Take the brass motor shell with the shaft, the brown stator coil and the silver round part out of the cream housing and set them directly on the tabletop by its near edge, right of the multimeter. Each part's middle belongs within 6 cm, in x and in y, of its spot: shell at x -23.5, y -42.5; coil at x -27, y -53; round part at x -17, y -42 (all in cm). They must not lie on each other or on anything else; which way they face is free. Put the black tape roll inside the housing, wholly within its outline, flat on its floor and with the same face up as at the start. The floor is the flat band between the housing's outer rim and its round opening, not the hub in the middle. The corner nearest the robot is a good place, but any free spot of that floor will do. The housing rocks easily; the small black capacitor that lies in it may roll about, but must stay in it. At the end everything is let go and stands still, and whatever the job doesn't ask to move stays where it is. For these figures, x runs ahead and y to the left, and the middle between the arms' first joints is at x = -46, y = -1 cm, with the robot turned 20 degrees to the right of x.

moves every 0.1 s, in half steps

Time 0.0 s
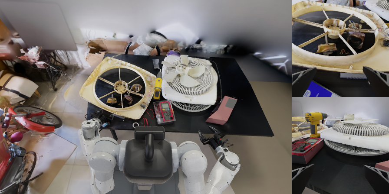C556 R609759356467527590594499535080e575735243 L435758385525557578596498471080e445749266

R483496516496496497500
R469494532493492495500
R442484560485484490500
R422480580482478487500
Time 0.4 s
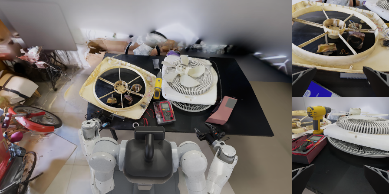C556 R601759364462537585591499541080e581735246 L435758385525557578596498471080e445749266

R407470593483472484500
R405470598480472483500
R398468597481474481500
R395468597483474482500
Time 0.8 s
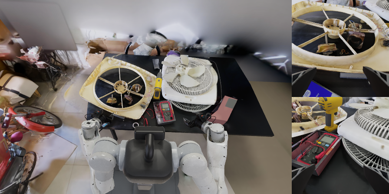C556 R581757382453555569583500556080e598735262 L435758385525557578596498471080e445749266

R392468591486474482500
R396470589488478482500
R393470584490482485500
R390468583492484486500
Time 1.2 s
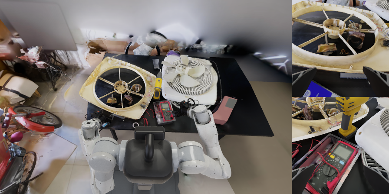C556 R557756396450569553573501568080e609733290 L435758385525557578596498471080e445749266

R385470577494488489500
R379470571497490490500
R382488560494494485500e525388654
R378490560496498484500e485410655
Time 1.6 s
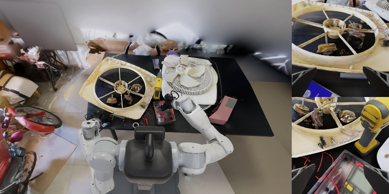C556 R532757405450575544569504573080e611722316 L435758385525557578596498471080e445749266

R368482559501500488500e450442644
R358474553505498493500
R353482542502494495500
R351502534497492495500
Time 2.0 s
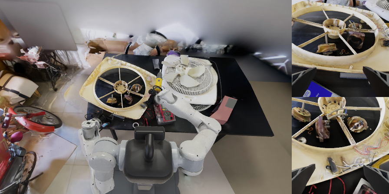C556 R506759414455579542569500573080e596715340 L435758385525557578596498471080e445749266

R357512542494490489500
R360522543488486486500e362444594
R378524551489484483500
R392522557490484481500
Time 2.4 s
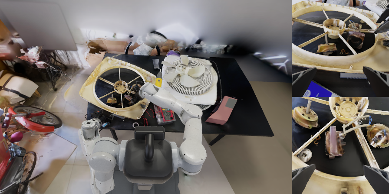C556 R483767422461587529562501578080e571707356 L435758385525557578596498471080e445749266

R423518543492488484500
R445508529494490489500e396440517
R473500517499494494500e446460508
R491488514
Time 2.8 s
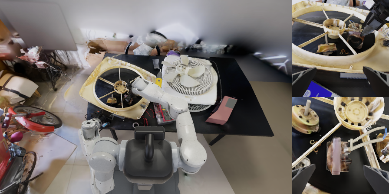C556 R474770427466591524557500582080e553698360 L435758385525557578596498471080e445749266

R495492503
hold
hold
hold
R493516504500498500500
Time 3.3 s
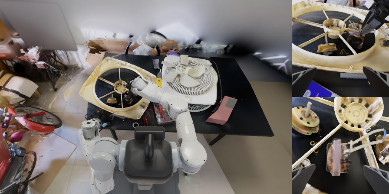C556 R473770427466591524557500582080e551698360 L435758385525557578596498471080e445749266

R486536508500496500500
R481550510
R477554508
R478548505
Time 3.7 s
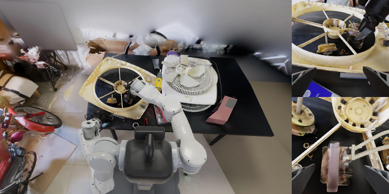C556 R471778430465591524556499583080e543700358 L435758385525557578596498471080e445749266

R480540501
R488522499500498500460
R494510497500498500460
R499504498498500501460
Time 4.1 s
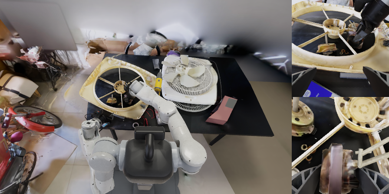C556 R469782431465591524555500583051e537702357 L435758385525557578596498471080e445749266

R499504498498500501474
R499504498500500500474
R501504497500500500474
R501504497
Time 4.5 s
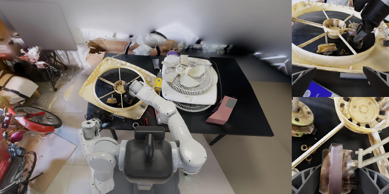C556 R468782431465591524555500583051e537702357 L435758385525557578596498471080e445749266

R501504497
R501504497
hold
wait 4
R501482497
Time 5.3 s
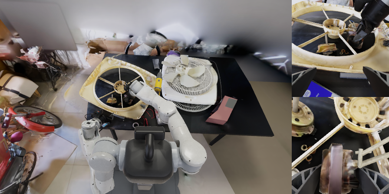C556 R469782430465591523556500583051e538701357 L435758385525557578596498471080e445749266

R501460497
R500416504
R499382512
R503374510
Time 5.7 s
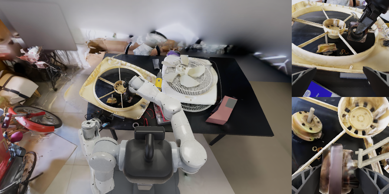C556 R469767429466591522556501583051e544695359 L435758385525557578596498471080e445749266

R508382502
R529416478
R544444459
R571470433
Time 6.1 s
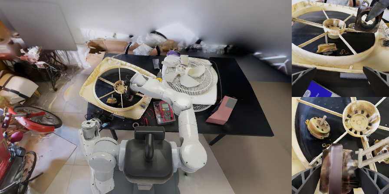C556 R474754421465591522555501583051e559687361 L435758385525557578596498471080e445749266

R584482415
R594490405
R597492405501504502490e628480464
R606494419501514502490e622468453
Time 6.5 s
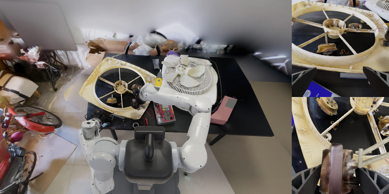C556 R491755400465591522557502582051e584685356 L435758385525557578596498471080e445749266

R618488433504520500490
R629486457504530500490
R635490469503538501490
R639492494503548501490
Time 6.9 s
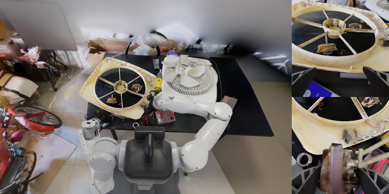C556 R516754390472591530574501567051e605682343 L435758385525557578596498471080e445749266

R641492505503554501490e580488417
R641492514503556501490
R637490515504556500490
R637492515504558500490
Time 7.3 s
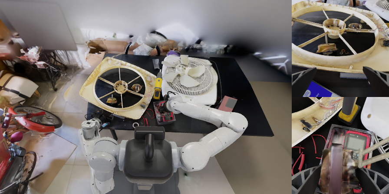C556 R544755392486591539594500533051e618682327 L435758385525557578596498471080e445749266

R635496512503556501490
R637496506502556499490
R637494502502556499490e531518427
R633494495503556501490e527518427
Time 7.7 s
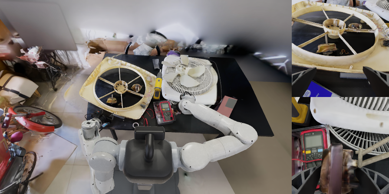C556 R571754393503591542600500494051e625684313 L435758385525557578596498471080e445749266

R633506482500558500490
R631508469500558500490
R627500466502556499490
R621508459500554500490
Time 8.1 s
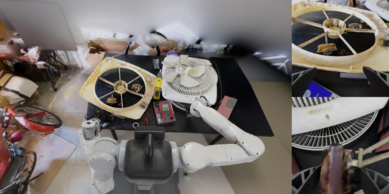C556 R596756387519591538590500456051e628685301 L435758385525557578596498471080e445749266

R614514460500552500490
R589538467500540500490
R562558476502528499490
R531580486499512498490
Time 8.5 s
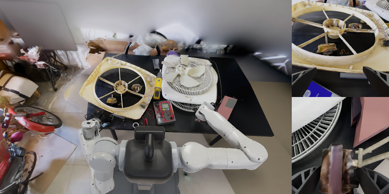C556 R612766381527591532576500435051e628686294 L435758385525557578596498471080e445749266

R512592493
R499574498
R499552498
R500532504
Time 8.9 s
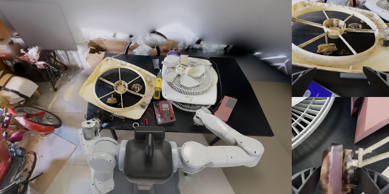C556 R612780380528591531575500434051e628687298 L435758385525557578596498471080e445749266

R501526502
R500512504
R499504503
R498504496
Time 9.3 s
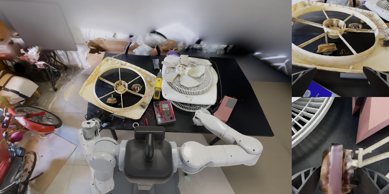C556 R613782381528590532575500434051e628688300 L435758385525557578596498471080e445749266

R498504496
R498504496
R498504496
R498504496
R500504496
R500504496498500501518
R498504496498500501518
R500502496500500500514
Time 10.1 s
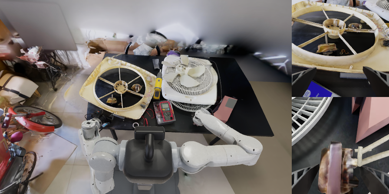C556 R612783381528591532575500434067e628688300 L435758385525557578596498471080e445749266

hold
hold
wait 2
R494482494
R489464488
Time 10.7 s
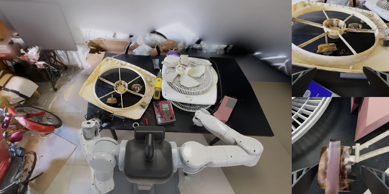C556 R612781379528591531575499434068e628687298 L435758385525557578596498471080e445749266

R480434483
R476414476
R488418473
R504430469
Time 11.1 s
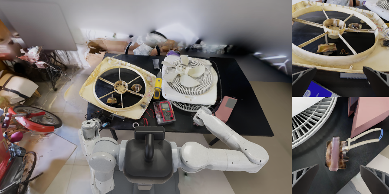C556 R608766373528591531576499435068e628686289 L435758385525557578596498471080e445749266

R539450454
R567460446
R581468439
R579470440e475472407
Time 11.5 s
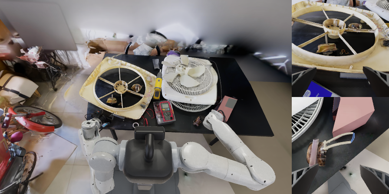C556 R619758364527590533576501435068e626684271 L435758385525557578596498471080e445749266

R560480455e480470436
R545496456495504498500
R520500478
R511498494
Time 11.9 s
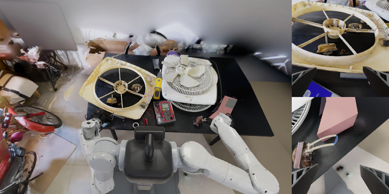C556 R626756358528591531575500434068e623681263 L435758385525557578596498471080e445749266

hold
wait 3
Le475490486
Le450478474
L501506497e439470471
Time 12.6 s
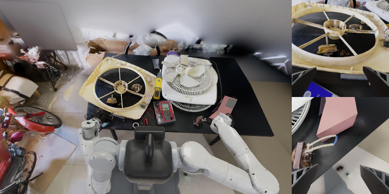C556 R627756358528591531575500434068e623681263 L435758385525557579596498471080e440747264

L501504497e438466472
L501504497e431458473
L500506496e425452474
L501506497e422446476
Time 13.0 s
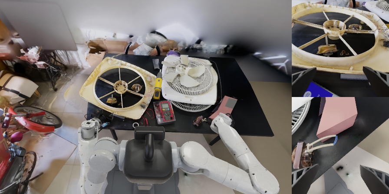C556 R627756358528591531575500434068e623681263 L435758385525556579596499470080e430741260

L501506497e422442480
L501506497e421438483
L501506497e423434487
L501504497e424430493
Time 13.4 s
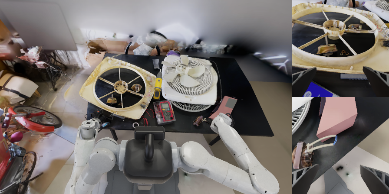C556 R627756358528591531575500434068e623681263 L435758385525557578595499470080e419732257

L502504499e437440497
L502504499
hold
hold
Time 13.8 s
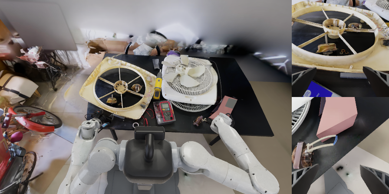C556 R627756358528591531575500434068e623681263 L435758385525557578595499470080e414727257

hold
hold
hold
hold
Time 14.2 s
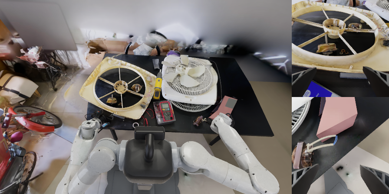C556 R627756358528591531575500434068e623681263 L435758385525557578596498471080e412726257

hold
hold
hold
L500498521494500501500
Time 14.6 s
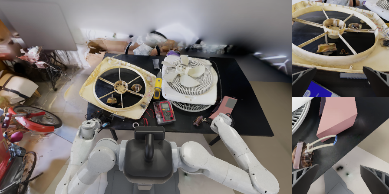C556 R627756358528591531575500434068e623681263 L435759385525558577596498471080e411726260

L499496541488498502500
L496494582480498506500
L496496608472498508500e433494676
L495498632467496511488e416434708
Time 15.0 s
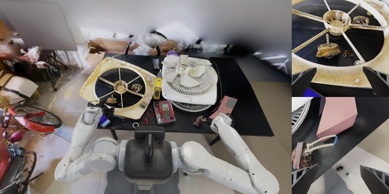C556 R627756358528591531575500434068e623681263 L436760401522572565596495474078e402727284

L492512634462496513488
L484524624460496514481e473386705
L478530625457494516486e504374704
L467524608463492515488e517378672
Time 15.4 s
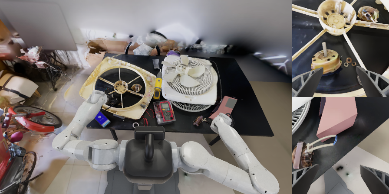C556 R627756358528591531575500434068e623681263 L440766418520585548596492474055e397713314

L456516596468490517494e526386647
L453498573482490517500e520414598
L459486547493492513500e512446552
L482484521
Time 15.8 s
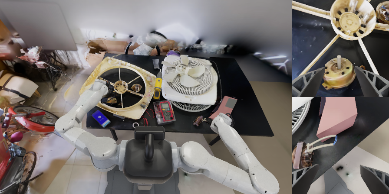C556 R627756358528591531575500434068e623681263 L434767428512591539598496479051e399700330

hold
hold
hold
L502514508500502500478
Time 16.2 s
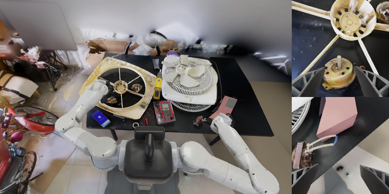C556 R627756358528591531575500434068e623681263 L434768428512591539598496479046e400700331

L501530515500502500478
L502544517500502500482
L505550518500502500492e517498523
L503544514e514492522
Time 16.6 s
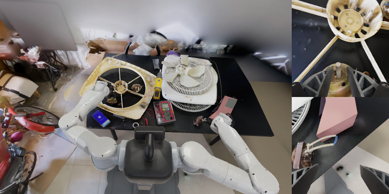C556 R627756358528591531575500434068e623681263 L435776432513591539597496477023e402701334

L499530512
L499514507501498502478
L501504502500500500478
L502500499500500500491
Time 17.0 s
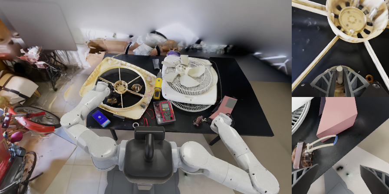C556 R627756358528591531575500434068e623681263 L435779433512591539597497478008e404701336

L500500500498500501493
L500500500500500500493
L500500500500500500493
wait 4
L504480498
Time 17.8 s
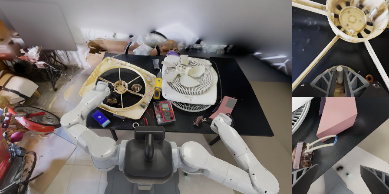C556 R627756358528591531575500434068e623681263 L435779433512591539597497478008e404701336

L506458494
L508416498
L508388502
L510384506e486438499
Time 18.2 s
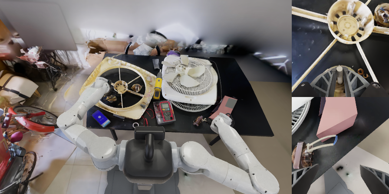C556 R627756358528591531575500434068e623681263 L436764430512592537597496478008e401696334

L512394505504502498493e489420501
L529430491504508503493
L551458482504512503493
L590488461502518499493
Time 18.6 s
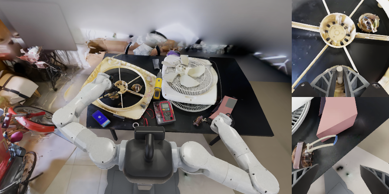C556 R627756358528591531575500434068e623681263 L445752427514592538596497472008e400687335

L610496455502522499493
L626502447499526498493e514482518
L628502446502526499493e520480525
L623500446503524501493
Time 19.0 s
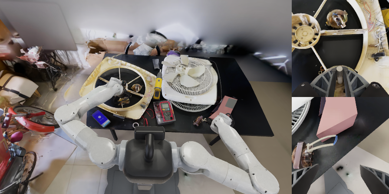C556 R627756358528591531575500434068e623681263 L469753417520591535590497457008e403685338

L625502445500524500493
L625502445500526500493
L626502447502526499493
L626502447502524499493
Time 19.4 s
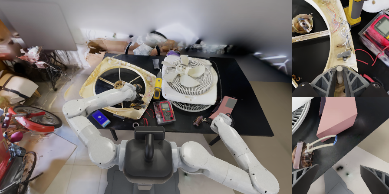C556 R627756358528591531575500434068e623681263 L494754406526591531581497442008e412685347

L628504446500524500493
L629504449500524500493e576488553
L629502452500522500493e585488550
L624498461500520500493
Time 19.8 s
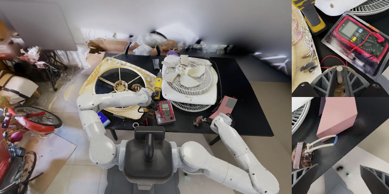C556 R627756358528591531575500434068e623681263 L520755395531592526571497429008e428684357

L626498465502518499493
L630498467502516499493
L634496467499518498493
L635494473501516497493
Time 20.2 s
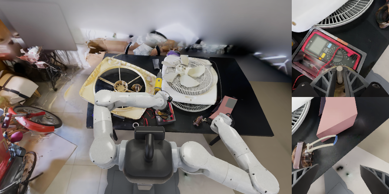C556 R627756358528591531575500434068e623681263 L547755388534592522561497421008e450684363

L633492477501514497493
L633492477500514500493
L634492479500512500493
L629498479501512497493
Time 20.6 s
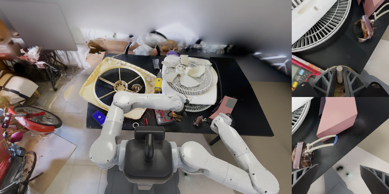C556 R627756358528591531575500434068e623681263 L574754382536592518552497415008e474686362

L621502481501512497493
L589528489500508500493e590504466
L562550492e569512468
L523578506
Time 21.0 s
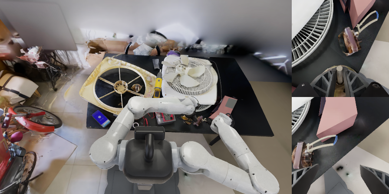C556 R627756358528591531575500434068e623681263 L590762379537591516547496412008e491688355

L508592502
L498578501
L499556498
L501536502
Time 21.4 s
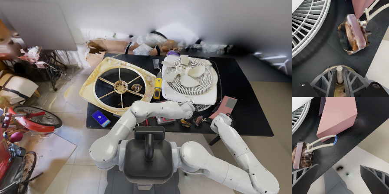C556 R627756358528591531575500434068e623681263 L591776379537591516548497412008e494695353

L501530502
L501516502502502499521
L503506501500502500521
L501500502500500500516
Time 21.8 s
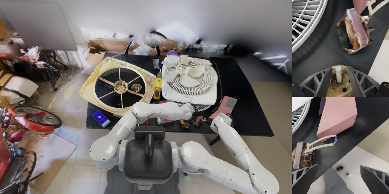C556 R627756358528591531575500434068e623681263 L591778379537591516547496412027e495697352

hold
hold
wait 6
L492480498
L485462492
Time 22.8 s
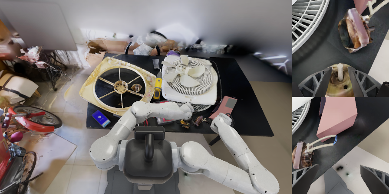C556 R627756358528591531575500434068e623681263 L589776379537592517547497412028e492695354

L472430490
L460410485499498498500
L437418497499490498500
L421436505499482498500
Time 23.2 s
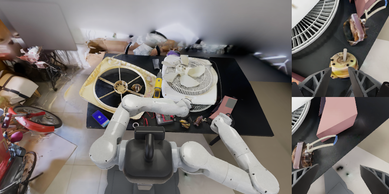C556 R627756358528591531575500434068e623681263 L578762378536592518553496415028e479688360

L398464520497472499500
L385482527495464498500
L376494532494460501500
L376494532494460501500
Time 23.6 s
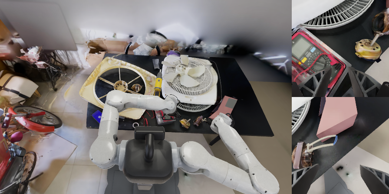C556 R627756358528591531575500434068e623681263 L554759384529593523574493433028e459686363

L377494533494460501500e398518495
L377494536494460501500e401524489
L382500533488460499500
L380502539488460502500
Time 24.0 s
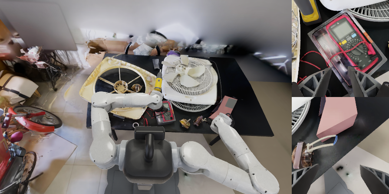C556 R627756358528591531575500434068e623681263 L528759392520595525591491458028e440688361

L380502548487458505492
L382502551487458505492
L382504558484456504490
L380506559482456505494
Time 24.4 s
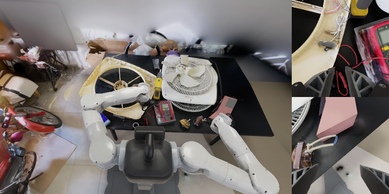C556 R627756358528591531575500434068e623681263 L503760401510598517599492489017e428687357

L382506563481456508491
L383508562480454506494
L388516557481458508494
L389522552481462510500
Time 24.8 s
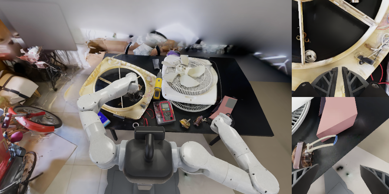C556 R627756358528591531575500434068e623681263 L479762413501600505598498520005e426687356

L412546526477474521500
L430568505477484530500
L456582485478494535500e570548522
L464586479479500536500e577552518
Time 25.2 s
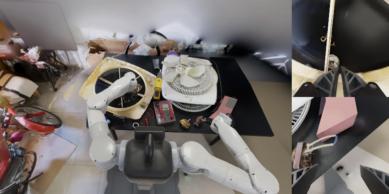C556 R627756358528591531575500434068e623681263 L465775414480597489593523528003e436693360

L484568479484502525500
L486544487489500517500
L489518497496500509500
L496506497
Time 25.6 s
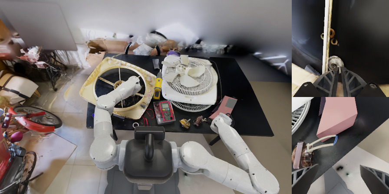C556 R627756358528591531575500434068e623681263 L463783411470594483590534526003e445697361

hold
hold
hold
hold
L494518497497500506500
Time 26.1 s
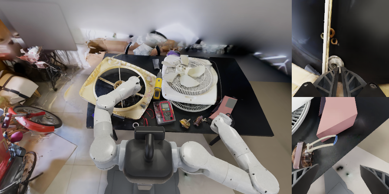C556 R627756358528591531575500434068e623681263 L463784411469593483590535526003e445697361

L486534491494498510500
L487540484494498510500
L486536487494500510500
L492528493497500506500
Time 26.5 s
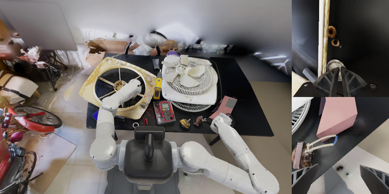C556 R627756358528591531575500434068e623681263 L460790409463591479587542525003e450701361

L497520495
L498510496
L500508496
L500508496
L500508496
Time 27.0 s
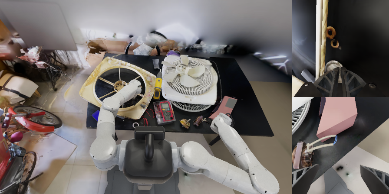C556 R627756358528591531575500434068e623681263 L460791410462590479587542526002e451702361

L502508495
L502508495
L502508495
L502508495
L506506499502498495500
L514506504504496491500
L519508506508494489500
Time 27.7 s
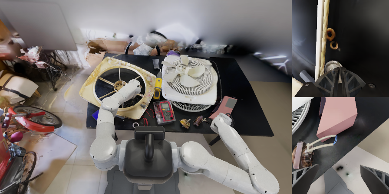C556 R627756358528591531575500434068e623681263 L460791411465592481587539529001e450702361

L522508507507496487500
L523508506506496486500
L526508507507496487500e486516494
L526508507507496487500e485518492
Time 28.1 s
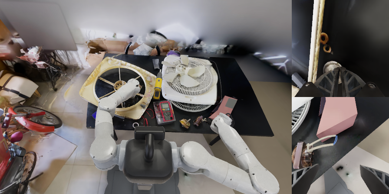C556 R627756358528591531575500434068e623681263 L463791414472595486589531533001e446702361

L526508502504494486500
L524508503505494488500
L522508504507494487500
L523508506507496487500
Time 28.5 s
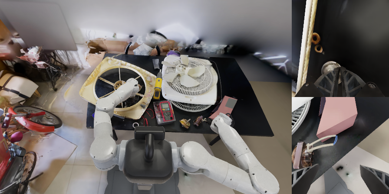C556 R627756358528591531575500434068e623681263 L467791416480598490589522539001e443702360

L522506507505496488500
L523506506505496488500
L521508505507494487500e484516491
L521508505507494487500e484518491
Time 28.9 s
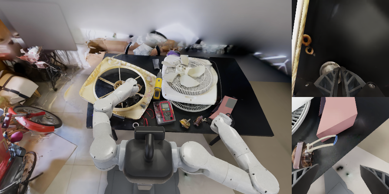C556 R627756358528591531575500434068e623681263 L470791418488599495589513543002e441703359

L522508502505494488500
L521506505505496488500
L521506505505496488500
L516506505506494490500
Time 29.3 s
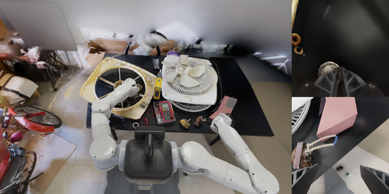C556 R627756358528591531575500434068e623681263 L474792421496600500588504547002e438704358

L516506505506496490500
L509496500502498495500
L504486495e492508493
L494482492500500500540e482508491
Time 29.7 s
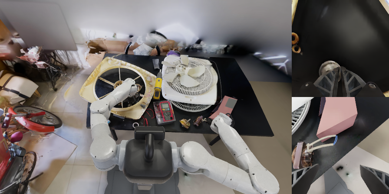C556 R627756358528591531575500434068e623681263 L475790421498600502588501548009e436704357

L487484489501500497540
L479492486499500498538
L480496488499500498519
L491500491500500500507
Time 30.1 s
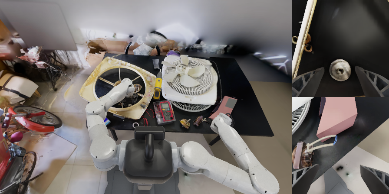C556 R627756358528591531575500434068e623681263 L471788419499600502588500548054e431704355

L500500496
L504500498
hold
hold
L507512496
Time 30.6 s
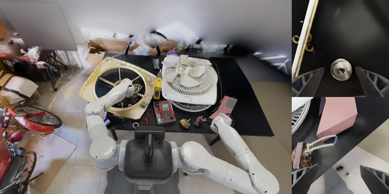C556 R627756358528591531575500434068e623681263 L471788418499600502588500548054e431704355

L511522494
L508524494
L501520497
L499512498500500500475
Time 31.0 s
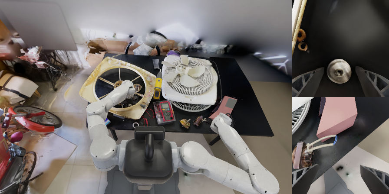C556 R627756358528591531575500434068e623681263 L472792418499600502588500548049e432706355

L499504498500500500475
L499502498500500500487
L499502498500500500492
L499502498500500500492
L499502498500500500492
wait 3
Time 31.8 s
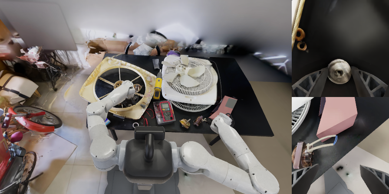C556 R627756358528591531575500434068e623681263 L472792418499600502588500548038e431706355

hold
L500478500
L500456500
L503412505
L504382507
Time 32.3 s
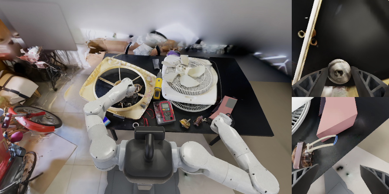C556 R627756358528591531575500434068e623681263 L471782416498600501588501548038e429702355

L514378509505504497490
L522392504505508497490
L546426489509520495490
L567454480515530494490
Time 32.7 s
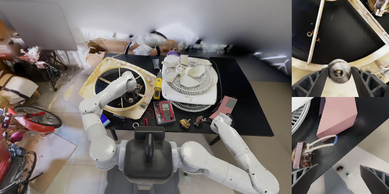C556 R627756358528591531575500434068e623681263 L478764415500600505592498540038e426695355

L590478466518542495490
L604486461520550494490
L612494454520554494490
L613496453520554496490
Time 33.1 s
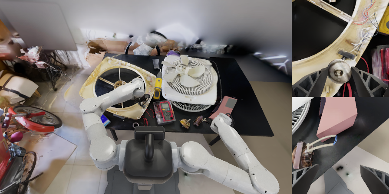C556 R627756358528591531575500434068e623681263 L498762408508598519599491505038e428696356

L617498456520556494490e532488517
L621498459518556495490e543488520
L618498471517554498490
L626502474514556497490
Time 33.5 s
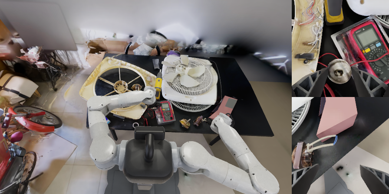C556 R627756358528591531575500434068e623681263 L523762400520595526593490464038e437695360

L628506482512554498490
L630508485512554498490
L632510493512554501490
L633514499510554502490
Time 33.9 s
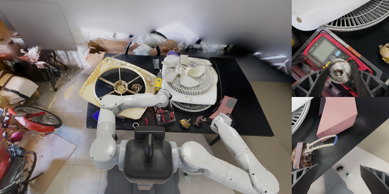C556 R627756358528591531575500434068e623681263 L550764398531592523570494429038e456697362

L632516502508552502490
L628520502508548502490
L598538502505536502490
L566556506505524502490
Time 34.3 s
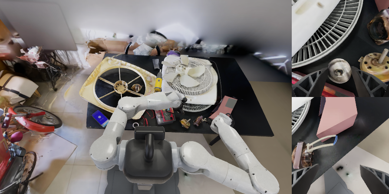C556 R627756358528591531575500434068e623681263 L574771398538591517544498410038e478697360

L530578509504512503490e559506478
L510592502e542524477
L496574505
L500552500
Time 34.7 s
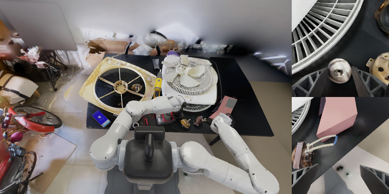C556 R627756358528591531575500434068e623681263 L576786399537591516540500408038e486701356

L504532500
L502526499
L502514499500500500514
L502504499500500500511
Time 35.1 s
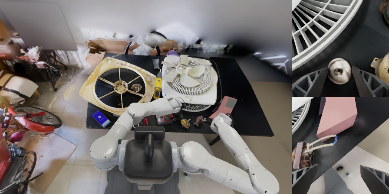C556 R627756358528591531575500434068e623681263 L576791398537591516540500409045e488704354

L503498501500500500507
L503496501
L503496501
L503496501
L504496498
L503498501
hold
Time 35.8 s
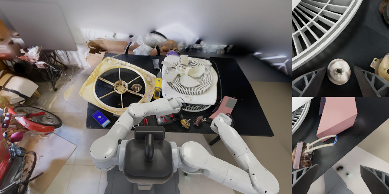C556 R627756358528591531575500434068e623681263 L576791398537591516540500408049e488703354

hold
hold
hold
L497478499
L495456498
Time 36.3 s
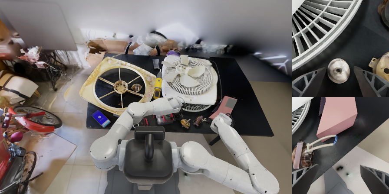C556 R627756358528591531575500434068e623681263 L576788398537592516540500409049e486702355

L489420497
L484396495
L469400496503492496500
L454418495503484496500
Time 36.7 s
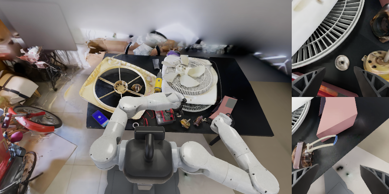C556 R627756358528591531575500434068e623681263 L570770398536591519545501411049e475695360

L420452486500472496500e403480522
L397474485503460494500e386488515
L369494484505454497500
L369500475503452496500
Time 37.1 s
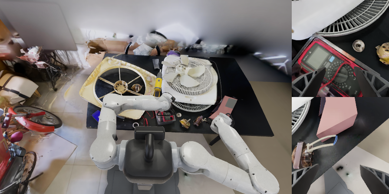C556 R627756358528591531575500434068e623681263 L548765396531589533571501430049e453695362

L370504465503456496500
L374506458504460495500
L376514446506464494507e392542458
L378520436506468494507e396544449
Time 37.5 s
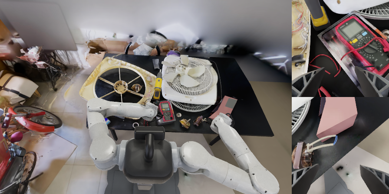C556 R627756358528591531575500434068e623681263 L521766389522586546589502454053e431699356

L385524425504474495510
L386524422507478496506
L390530420507478496508
L391534422506478499506
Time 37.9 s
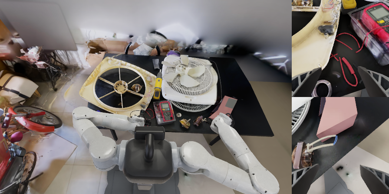C556 R627756358528591531575500434068e623681263 L498770376516581557596501471064e413704344

L414552437504476498506
L435572451503474496500
L460566467502480499500
L477556478498484501500e502536483
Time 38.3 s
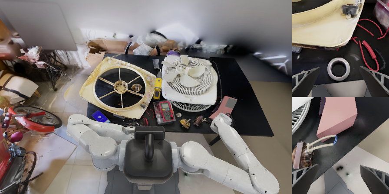C556 R627756358528591531575500434068e623681263 L487781369508578562599500487068e407709336

L493530490497492499500e503524489
L499512494
hold
hold
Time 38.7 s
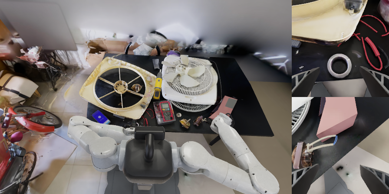C556 R627756358528591531575500434068e623681263 L486783368507579561599499489068e407711335

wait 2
L499514507
L500526513
L500530518
L501530520
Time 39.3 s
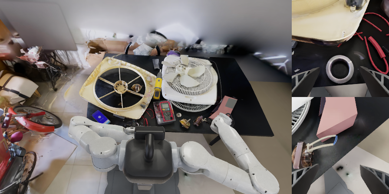C556 R627756358528591531575500434068e623681263 L486788371507579561599499490068e408712335

L502526517
L502522512
L503512505500500500468
L501504502500500500468
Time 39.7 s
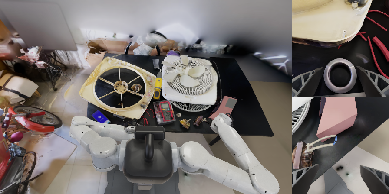C556 R627756358528591531575500434068e623681263 L487791374507579561599500490052e409713336

L502502499500502500481
L502502499500500500490
L499502498500500500490
L499502498500500500490
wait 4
L499482498
L499462498
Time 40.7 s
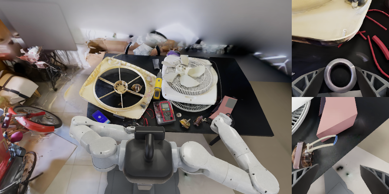C556 R627756358528591531575500434068e623681263 L486790373506579560599500490047e409712336

L503428505
L505404509
L504414525
L503434539504502500490
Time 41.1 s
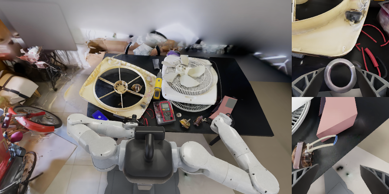C556 R627756358528591531575500434068e623681263 L486775374506580560599500489047e407707337

L497462572502500504490
L494480596503500505490
L489490612503498505490
L490494609501498506490
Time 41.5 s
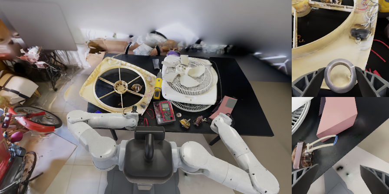C556 R627756358528591531575500434068e623681263 L484774392503581559599504489047e408703340

L493510585e517508516
L497526554e515518508
L499542519
L501542506
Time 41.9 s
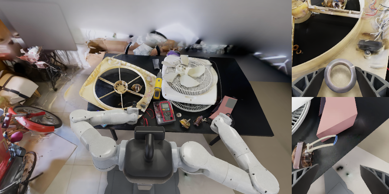C556 R627756358528591531575500434068e623681263 L483779401502580560599505490047e411705342

L504536498
L503526501
L504510503
hold
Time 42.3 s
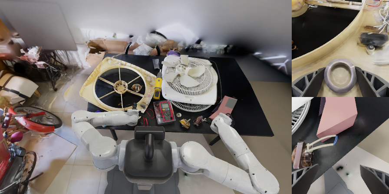C556 R627756358528591531575500434068e623681263 L483784401502580560599506490047e412707342

L504498503
L504498503
L504496503
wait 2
L501498502500500500516
L501498502500500500516
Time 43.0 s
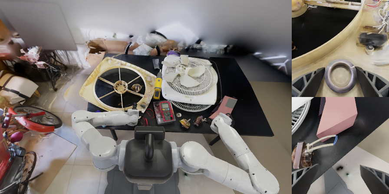C556 R627756358528591531575500434068e623681263 L484784401502580560599505489056e412707342

L500498500500500500511
hold
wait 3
L499482498
L501466497
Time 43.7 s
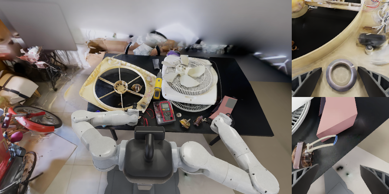C556 R627756358528591531575500434068e623681263 L483782401502580559599506489062e411706342

L500436496
L497418490
L490414485
L483420477
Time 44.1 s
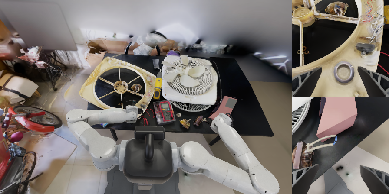C556 R627756358528591531575500434068e623681263 L482767397502581559599506489062e408701340

L483442480
L489462488
L494484494
L497494499
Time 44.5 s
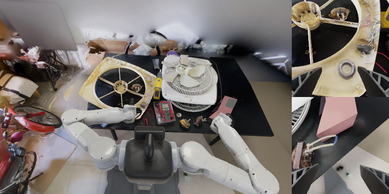C556 R627756358528591531575500434068e623681263 L480760395502580560599505489062e405698338

hold
hold
hold
hold
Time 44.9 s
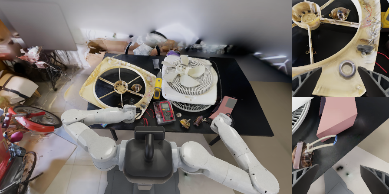C556 R627756358528591531575500434068e623681263 L480760395502580560599506489062e404698338

hold
hold
hold
hold
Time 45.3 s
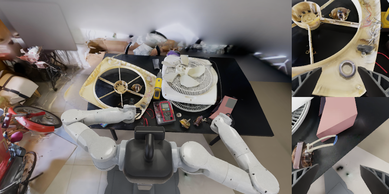C556 R627756358528591531575500434068e623681263 L480760395502580560599506489062e404698338

hold
hold
hold
hold
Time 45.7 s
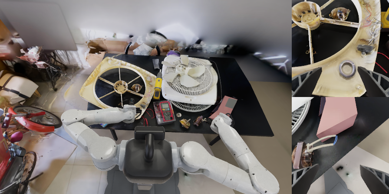C556 R627756358528591531575500434068e623681263 L480760395502580560599506489062e404698338

done
